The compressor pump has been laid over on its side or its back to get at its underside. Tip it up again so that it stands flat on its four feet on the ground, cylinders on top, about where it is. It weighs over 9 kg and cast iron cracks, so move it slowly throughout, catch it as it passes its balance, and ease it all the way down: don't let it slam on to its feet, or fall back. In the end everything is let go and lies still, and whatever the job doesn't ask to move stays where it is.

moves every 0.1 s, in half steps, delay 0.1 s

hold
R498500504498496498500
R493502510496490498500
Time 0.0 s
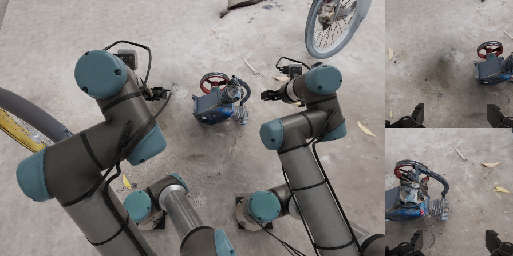C560 R579673382498588547600502500087 L460631352497586551600502501088

R489504517492482496500
R485504525490474493500
R480506533488466491500
R478508539486458491500
R473512547484452491500
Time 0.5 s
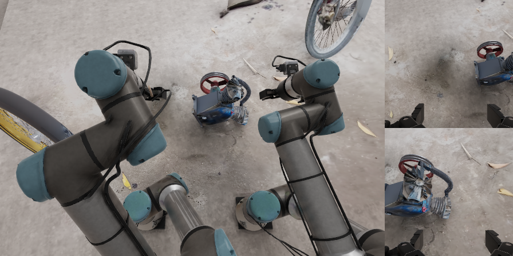C560 R577674385496590543599499512087 L460631352497586551600502501088

R473514555482446491500
R471518563482440493500
R472522571482434495500
R472526577482430497500
R474530583484428499500
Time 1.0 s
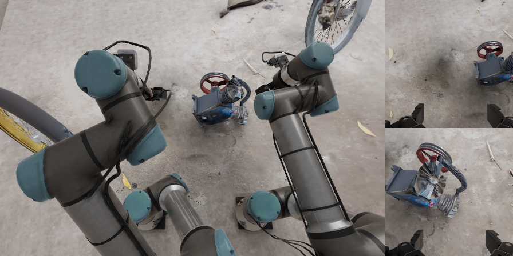C560 R573676393489594533593497538087 L460631352497586551600502501088

R477534587486426503500
R481538591490424505500
R485542595491424510500
R489546600495424514500
R493550600497426516500
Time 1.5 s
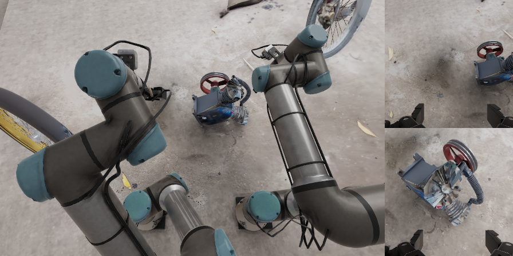C560 R570682406478596519571503570087 L460631352497586551600502501088

R497554600501428518500
R503556600503430520500
R507558598507434522500
R511558595509438522500
R515558589511442523500
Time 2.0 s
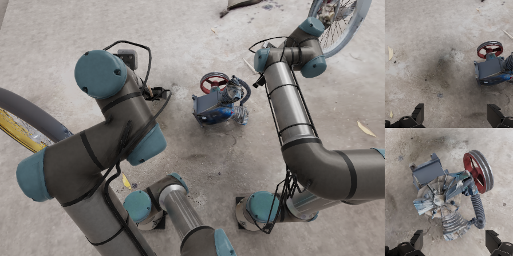C560 R570691422462592507537508593087 L460631352497586551600502501088

R518556583513448523500
R518554577513452523500
R520550569513458521500
R519544561513464519500
R517538551513470517500
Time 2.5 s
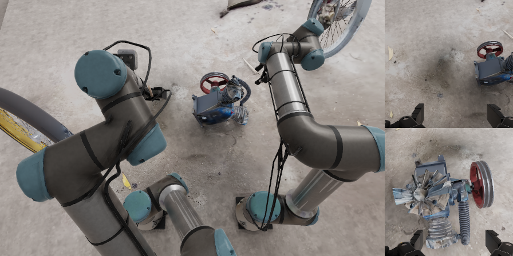C560 R572698433452587502513505599087 L460631352497586551600502501088

R514530541511478515500
R510522531507484510500
R507514518506490506500
R505508512502494504500
R504504506
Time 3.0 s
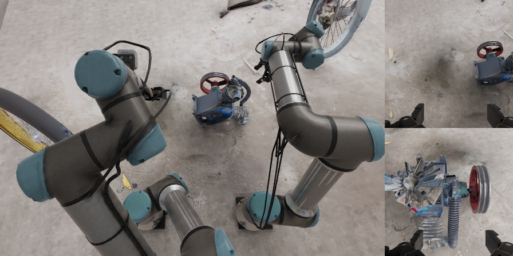C560 R574703438446584500502501600087 L460631352497586551600502501088

R502502504
hold
hold
hold
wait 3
R494508500500500500468 L500504504498498498460
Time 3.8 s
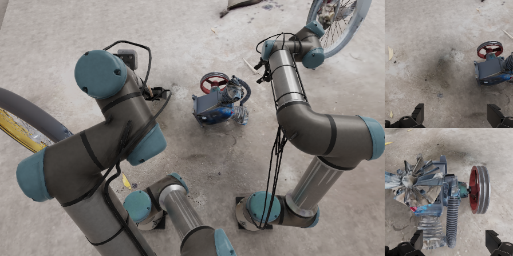C560 R574703439445583500501501600087 L460631352497586551600502501088

R490518499500500500468 L502508508498496498460
R484528497500500500468 L503516516496492496460
R480536497 L505524522494488494490
R478538497500502500481 L505528528492486492462
R476538497 L506532530490484491477
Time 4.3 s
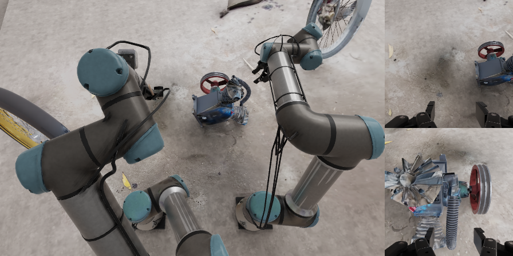C560 R572706439445583500501501600055 L460633354497587549600500505048

R476538497 L506532532490482491490
R476536497 L506532532490482491489
R480528497 L507526526492486494500
R482526499 L507524524494488494500
R482524499 L505524522494488494500
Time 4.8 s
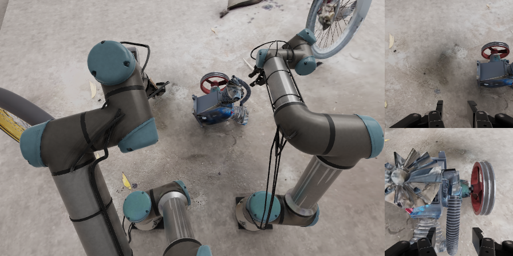C560 R569712439445583500502501600055 L460637358497589545599497514037

R484522499 L505522520494490494500
R484524499 L505522520494490494500
R484524499 L505520520494490494500
R484522499 L505520520494490494500
R486522499 L503518518494492494500
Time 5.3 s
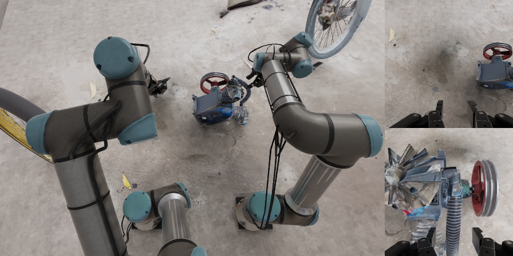C560 R567715439445583501502500600055 L461640361497591542598494519037

R486520499 L503516516494492496500
R488518499 L503516514496492496500
R488516499 L503514512496494496500
R490514499 L503512512496494496500
R490514499 L503512510496494498500
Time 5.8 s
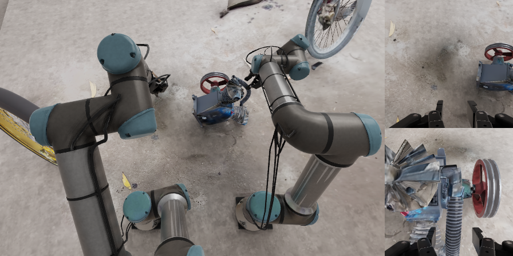C560 R565717439445583501502500600055 L461642363498592540597492524037

R492512500 L503510510498496498500
R492512498 L504510508498496498500
R492510498 L502508508
R494510498 L502508506
R494510500 L502506506498498498500
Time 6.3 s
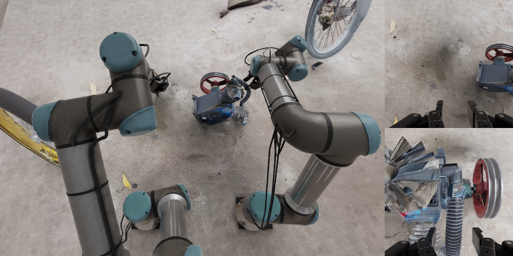C560 R565719439445583501502500600055 L462643364498592539596491526037

R494510500 L502506506
R494510500 L502504504
R494510500 L502504504498498498500
R494508500 L502504504
R494508500 L504504504
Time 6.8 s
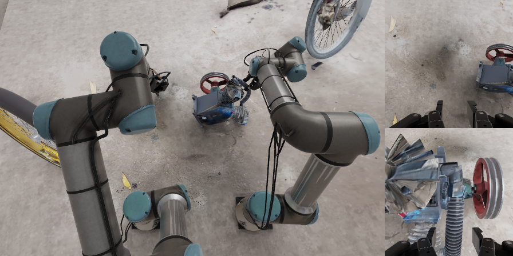C560 R564720439445583501502500600055 L462644365498592538596490527037

R492508498 L504504504
R492510498 L502504504498498500500
R494510498 L502504504
R494508500500500500460 L500504502
R496506500500500500460
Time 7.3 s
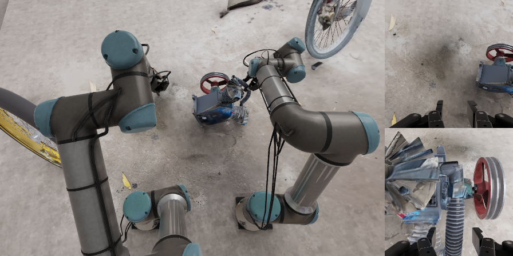C560 R563721439445583501502500600055 L462645366498593538596490528037

R496504500500500500460
hold
R498502498500500500460
R498502498500500500472
R498500498500500500475
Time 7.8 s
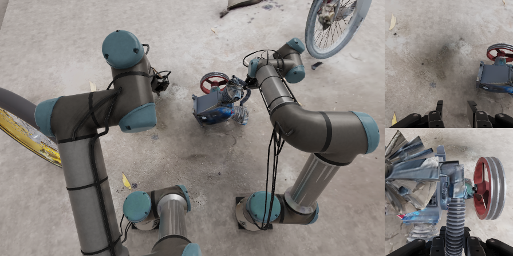C560 R563721439445583501502500600025 L462645366498593537595491528037

R498500498500500500475
R498500498500500500475
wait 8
L502502504500498498500
L502504506498496498500
R496498500500498498490 L501510510498494496500
R494496500 L503514516496492496500
R492494500500498496490 L505520520494488494500
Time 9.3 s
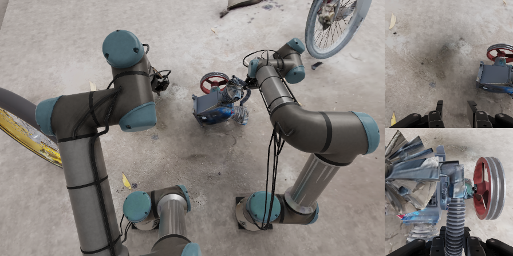C560 R563721439445584501502500600025 L462646367499593537595490530037

R492492500 L505526526492486492500
R488490499500500496490 L505530528492484492500
R486488499500500494490 L506532530490482491500
R482484499 L506534532490482491500
R480482501500500494490 L506534532490482491500
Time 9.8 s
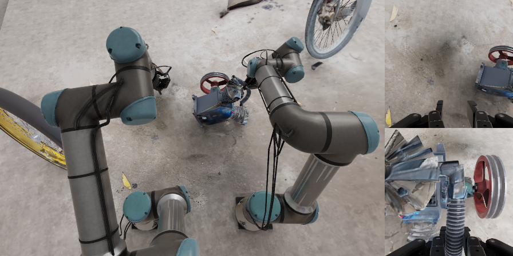C560 R563721439448585501502500600025 L463650371500594533592487537037

R476478501 L506534532490482491500
R474476501500498494490 L506534532491482489500
R472476501 L506534532491482489500
R470474500500498496490 L506534532491482489500
R468474500500498496490 L508534532491482489500
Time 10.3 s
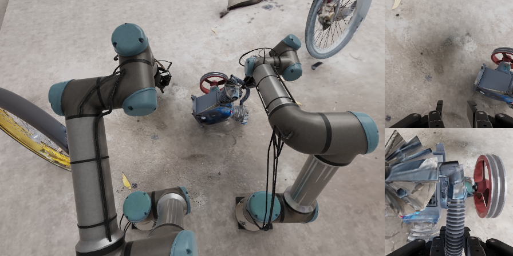C560 R561720439450587501502500600025 L464654375501596529588485546037

R468474498500500496490 L508534532490482491500
R468474498500500496490 L508534532490482491500
R468474498500500496490 L508534532490482491500
R468474498500498496490 L508534532490482491500
R466474498500498496490 L508534532491482489500
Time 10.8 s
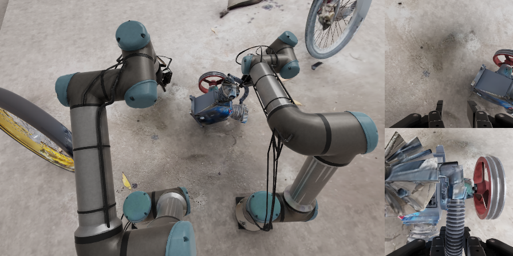C560 R558717439453588500502501600025 L465659380503597525582483554037

R466474498500498494490 L508534532493482490500
R466476498 L508534532493482490500
R466476498500498494490 L508534532493482490500
R468476498 L508534532490482491500
R468478498500500496490 L508534532490482491500
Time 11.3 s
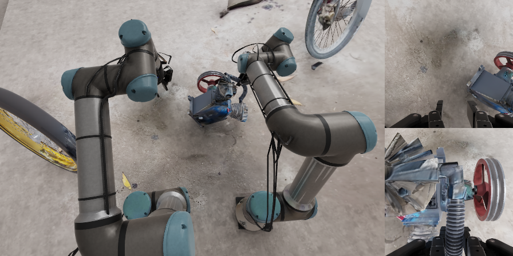C560 R554714439456590500502501600025 L466665385507598521575481563037

R468478498500500496490 L508534532490482491500
R468478498500500496490 L508532532491482489500
R468478498500500494490 L508532532491482489500
R468478498 L508532532491482489500
R468480498500498494490 L508532532490482491500
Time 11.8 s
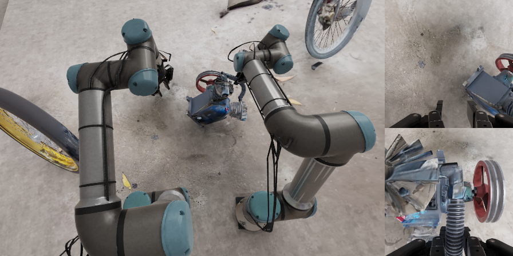C560 R550712439459591500502500600025 L467669389510598516569481570037

R468480498 L508532532490482491500
R468480498500498496490 L508532532490480491500
R466480498500498496490 L508532532492482492500
R466482498500498496490 L508532532493482490500
R468482498500500494490 L510532533493482490500
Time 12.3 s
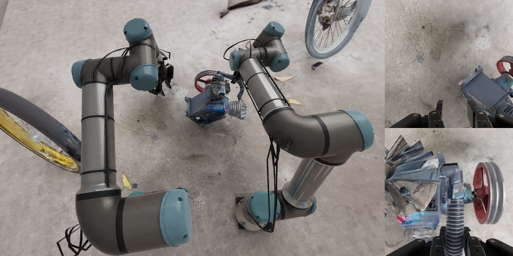C560 R546709439462592500502500600025 L468675395513598513560482578037

R468482498 L510532533491482489500
R468484498500500494490 L508534532491480489500
R468484498 L506534532490480491500
R468484498500498494490 L506532532490480491500
R468484498 L506532532490480491500
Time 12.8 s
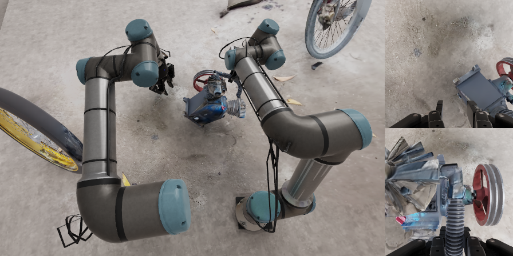C560 R543707439464593501502500600025 L470679399517598510553483583037

R468484498500498494490 L506532532490482491500
R468486498 L508532532491482489500
R468486498500500494490 L508532532491482489500
R468486498 L508532532491482489500
R468486498500500494490 L506532532493480490500
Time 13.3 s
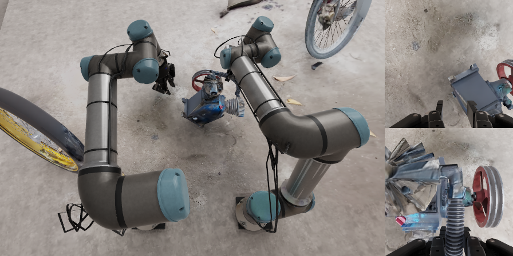C560 R538705439467595501501500600025 L472685404522597506543485589037

R470488498 L506532532492480492500
R470488498498500494490 L508532532492480492500
R470488498 L508534532490480491500
R470488498498500494490 L508534532490480491500
R470488498498500494490 L510534531491482489500
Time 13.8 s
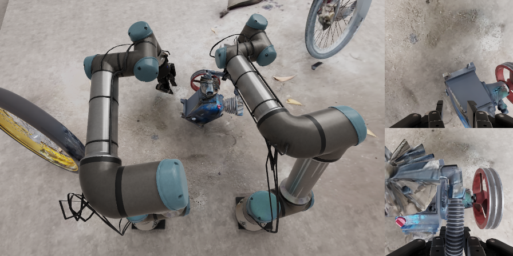C560 R534704439470595501502500600025 L474689408526597504533487593037

R470490498500500494490 L510534531491482489500
R470490498500498494490 L510534531491482489500
R470490498 L510534531491480489500
R470490498500498494490 L510534531490480491500
R470492498 L510534531490480491500
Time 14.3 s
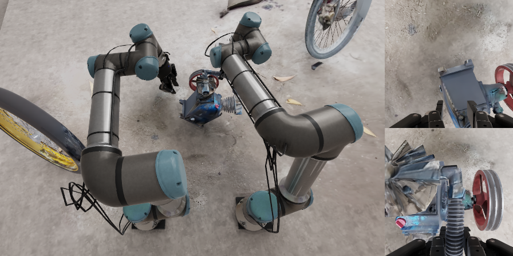C560 R530702439473596501501500600025 L476694412530595502525490596037

R470492498498500494490 L513532529490482491500
R476494499 L509526522492486494500
R478494499 L511524521494486494500
R480494499500500496490 L509522521494488494500
R482496499 L511522519494488494500
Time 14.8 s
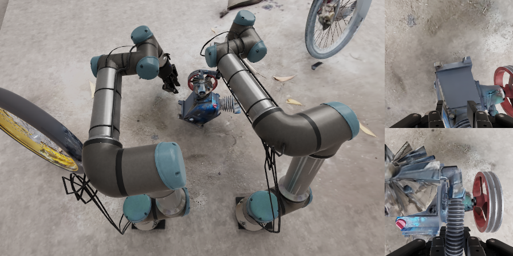C560 R526701439475597500501500600025 L477698416534594501516493598037

R482496499500500496490 L511522517494488494500
R484496499 L511520515494488494500
R484496499 L511520513494490494500
R486496499498500496490 L511518513494490496500
R488498499 L508514508496492496500
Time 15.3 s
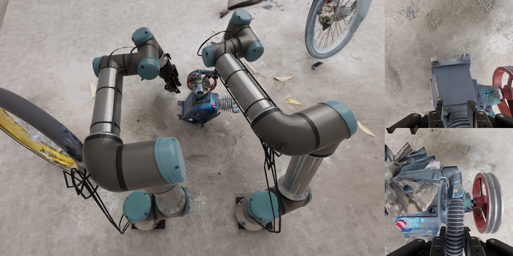C560 R524701439477597501501500600025 L479701418537593500510496599037

R490498499 L508512508496494498500
R490498499 L510512507498494498500
R492498500 L510512507498494498500
R492498500 L510512505498494498500
R492498500500500498490 L510510505496496498500
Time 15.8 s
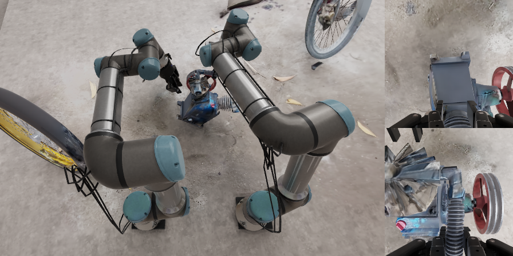C560 R522701439478598500501500600025 L480703420538592500506497600037

R492498500 L508510504496496498500
R494498500 L508508502
R496498500 L506506502
R496498500 L506504502498498498500
R496498500 L508504502
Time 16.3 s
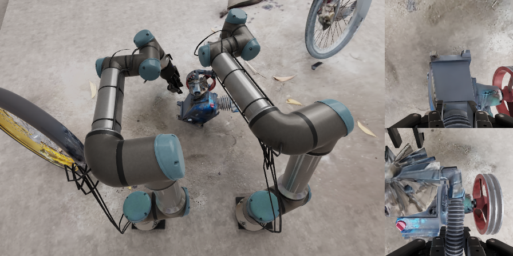C560 R521700439479598500501500600025 L481704420539592500505498600037

R494498500 L508504502498496498500
R494498500500500498490 L508506502
R494498500 L508506502
L506506502
L506506502498496498500
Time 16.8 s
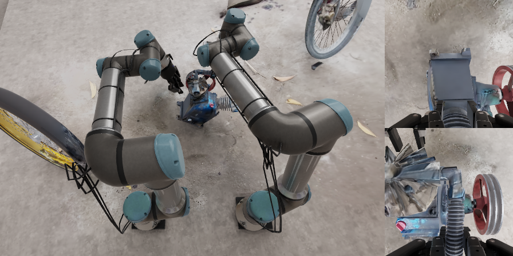C560 R520700439480598500501500600025 L482705420540592500503499600037

R496500500 L506506502
L508506500
R496500500 L508506500
R496500500 L508506500498498498500
L506504500
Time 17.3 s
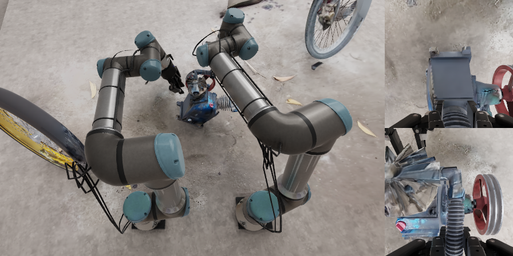C560 R520700439480598500501500600025 L483706421541591500502500600037

L504504500
hold
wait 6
R498500500500500498490
R494498500500500496490 L498500500
R488498499500500494490
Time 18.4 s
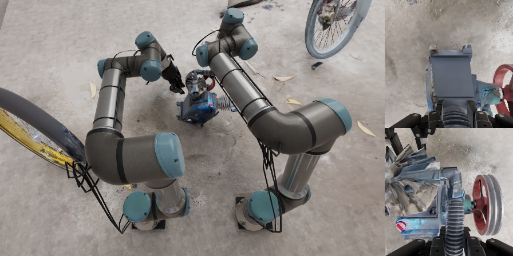C560 R519700439480598500501500600025 L483706421541591499501500600037

R484498499500500492490 L496500500500498500500
R478496499501500490490 L494502500
R472496499501500488490 L492502500
R468496500499500486490 L488502501
R464496500499500486490 L484502501500498496500
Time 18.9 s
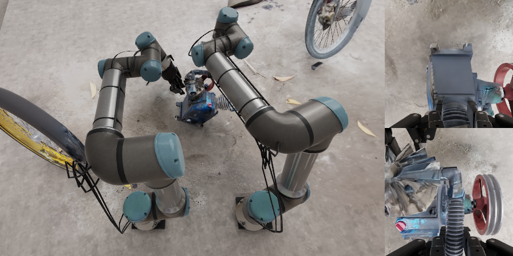C560 R516700439485599501501500600025 L483707420541591499501501600037

R460498500499500484490 L476504503500498494500
R458498500499500484490 L474506503501498490500
R454498500501500484531 L470508502501498486500
R452498499501500484531 L470510502501500484500
R452498499501500484531 L468512502501500482500
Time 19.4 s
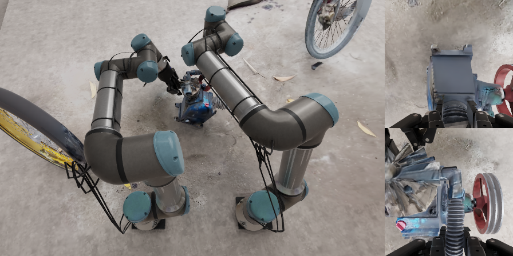C560 R511699440493600500502500600025 L480708420544590499500501600037

R450498499501498484531 L468512502501500482500
R458494502501500484525 L462516502501500482500
R462490502501500484509 L458518502501498482500
R466482502499500486500 L460520502501498482500
R470474500499500488500 L460520502501498482500
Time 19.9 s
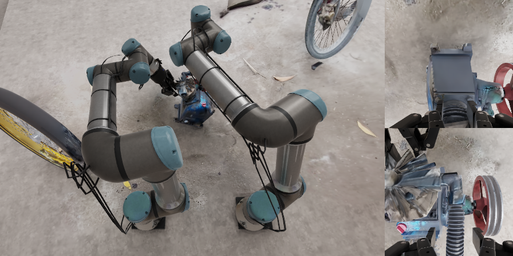C560 R503698439502600500501500600056 L474711421552585499501501600037

R476466501500500492500 L462520502501498482500
R480462501500500494500 L462520502501500482500
R486458501 L464522502501500482500
R490456501 L464522502499500482500
R494456502500500498532 L464522502499500482500
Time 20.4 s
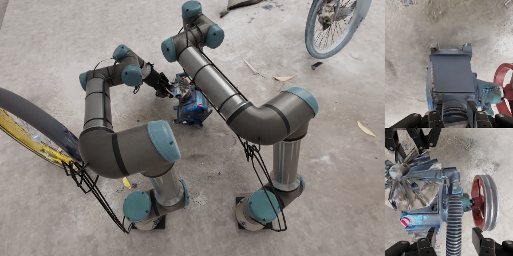C560 R500694439506600500501500600056 L469714421559581499501500600037

R496454500500500500532 L464524502499500482500
R498454500500500500532 L464524502501498482500
R498454500500500500532 L466524502501498482500
R498454500500500500519 L466524502501498482500
R498454502 L468524502501498482500
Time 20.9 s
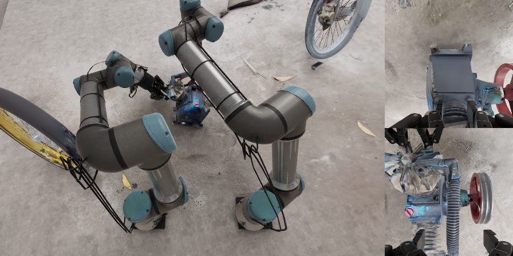C560 R499686439506600500501500600087 L463718421566575499501501600037

R498454502 L468524502501500482500
R498456502 L470524502501500482500
R498466500 L478518503501500486500
R500468500 L478518503501498486500
R500472500 L480516503501498486500
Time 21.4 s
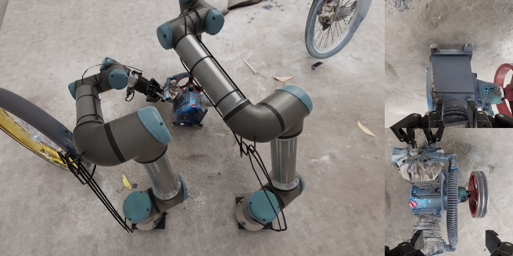C560 R499680439506600500501500600087 L459722421572569499501501600037

R500478500 L484512501501498490500
R500480502 L484514501501498490500
R500484502 L484514501501500490500
R500488502 L488510501500500492500
R500492502 L488510503501500490500
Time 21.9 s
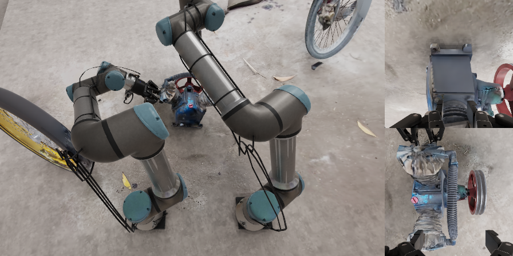C560 R499677439506600500501500600087 L457724421575566499501501600037

R500496500 L488510503501500490500
L490506503500498492500
L490506503500498492500
L490506503500498492500
L492504504500498494500
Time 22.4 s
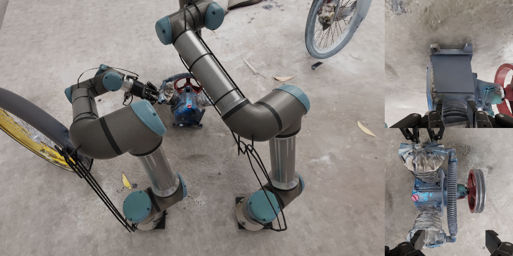C560 R499676439506600500501500600087 L455726421578563499501501600037

L492504504
L492504504502498494500
L494502504
L494502504
L494504504500500494500
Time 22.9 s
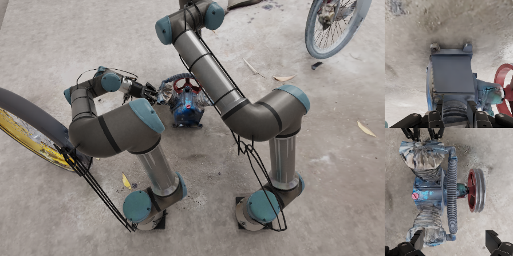C560 R499676439506600500501500600087 L454728421579561499501501600037

L494502502
L494502502
L494502502
L496502504500498496500
L496502504
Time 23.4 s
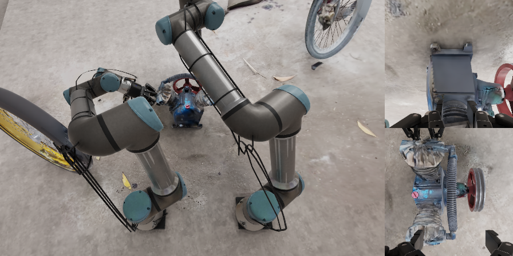C560 R499676439506600500501500600087 L453729421580559498501501600037

L496502504
L496500504502498496500
L496500504
L496500502
L496500502500500496500
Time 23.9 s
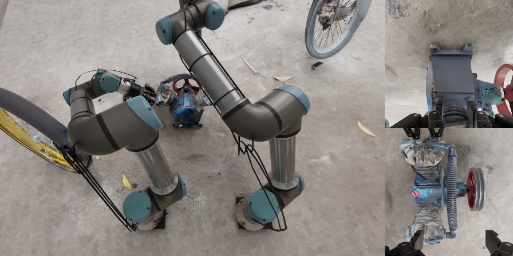C560 R499676439506600500501500600087 L452729421581559499501501600037

L496502502500500494500
L496500502
L496500504
L496500504
L496500504
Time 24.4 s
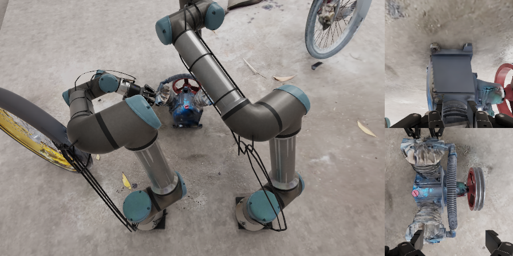C560 R499676439506600500501500600087 L452730421582557498501501600037

L494500502
L494500502
L494500502
L494500502
L494500502
L494500502
L496500502
hold
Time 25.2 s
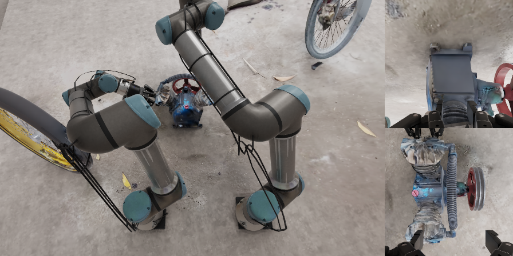C560 R499676439506600500501500600087 L452730421583556499501501600037

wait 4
L494504500
L488506499
L478506499500500498540
L470504498500500498540
L464498498500500498540
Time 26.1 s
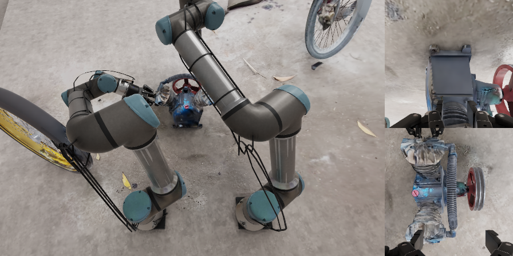C560 R499676439506600500501500600087 L450731421583556499501501600037

L462492500500500500540
L462484500500500500539
L462478502500500500524
L466472502500500500511
L468468504500500500511
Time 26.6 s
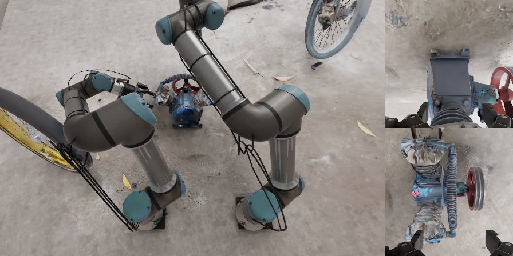C560 R499676439506600500501500600087 L444729421583556499501500600086

L474464507
L478462509
L481462509
L485460511
L487464511
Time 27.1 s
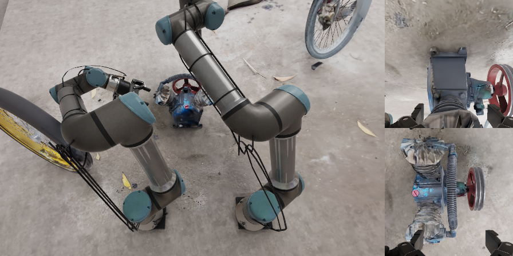C560 R499676439506600500501500600087 L440723423583556499501500600088

L489466511
L494474508
L496484504
L498490502
L500496500
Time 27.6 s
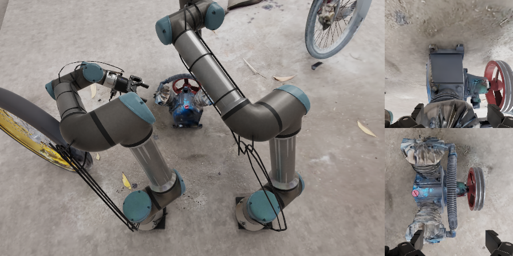C560 R499676439506600500501500600087 L439719424583556499501500600088

hold
hold
hold
hold
hold
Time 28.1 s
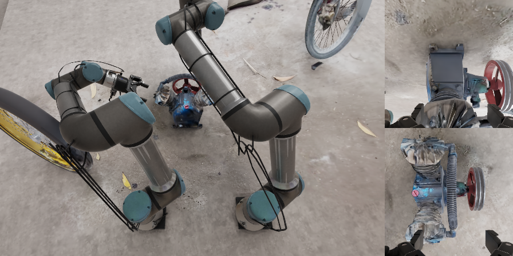C560 R499676439506600500501500600087 L439719424583556499501500600088

hold
hold
hold
hold
hold
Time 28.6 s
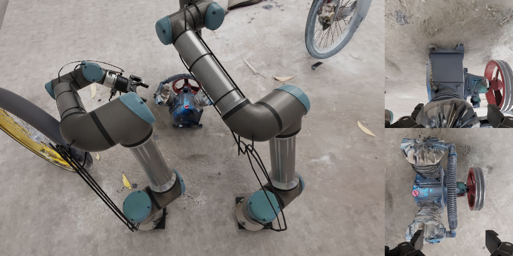C560 R499676439506600500501500600087 L439719424583556499501500600088

hold
hold
hold
hold
hold
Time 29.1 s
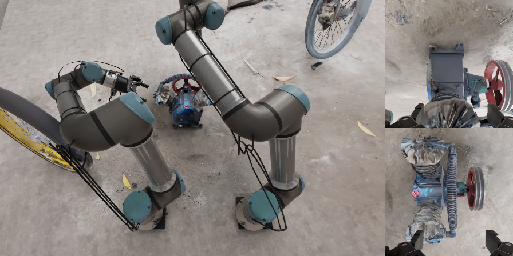C560 R499676439506600500501500600087 L439719424583556499501500600088

done
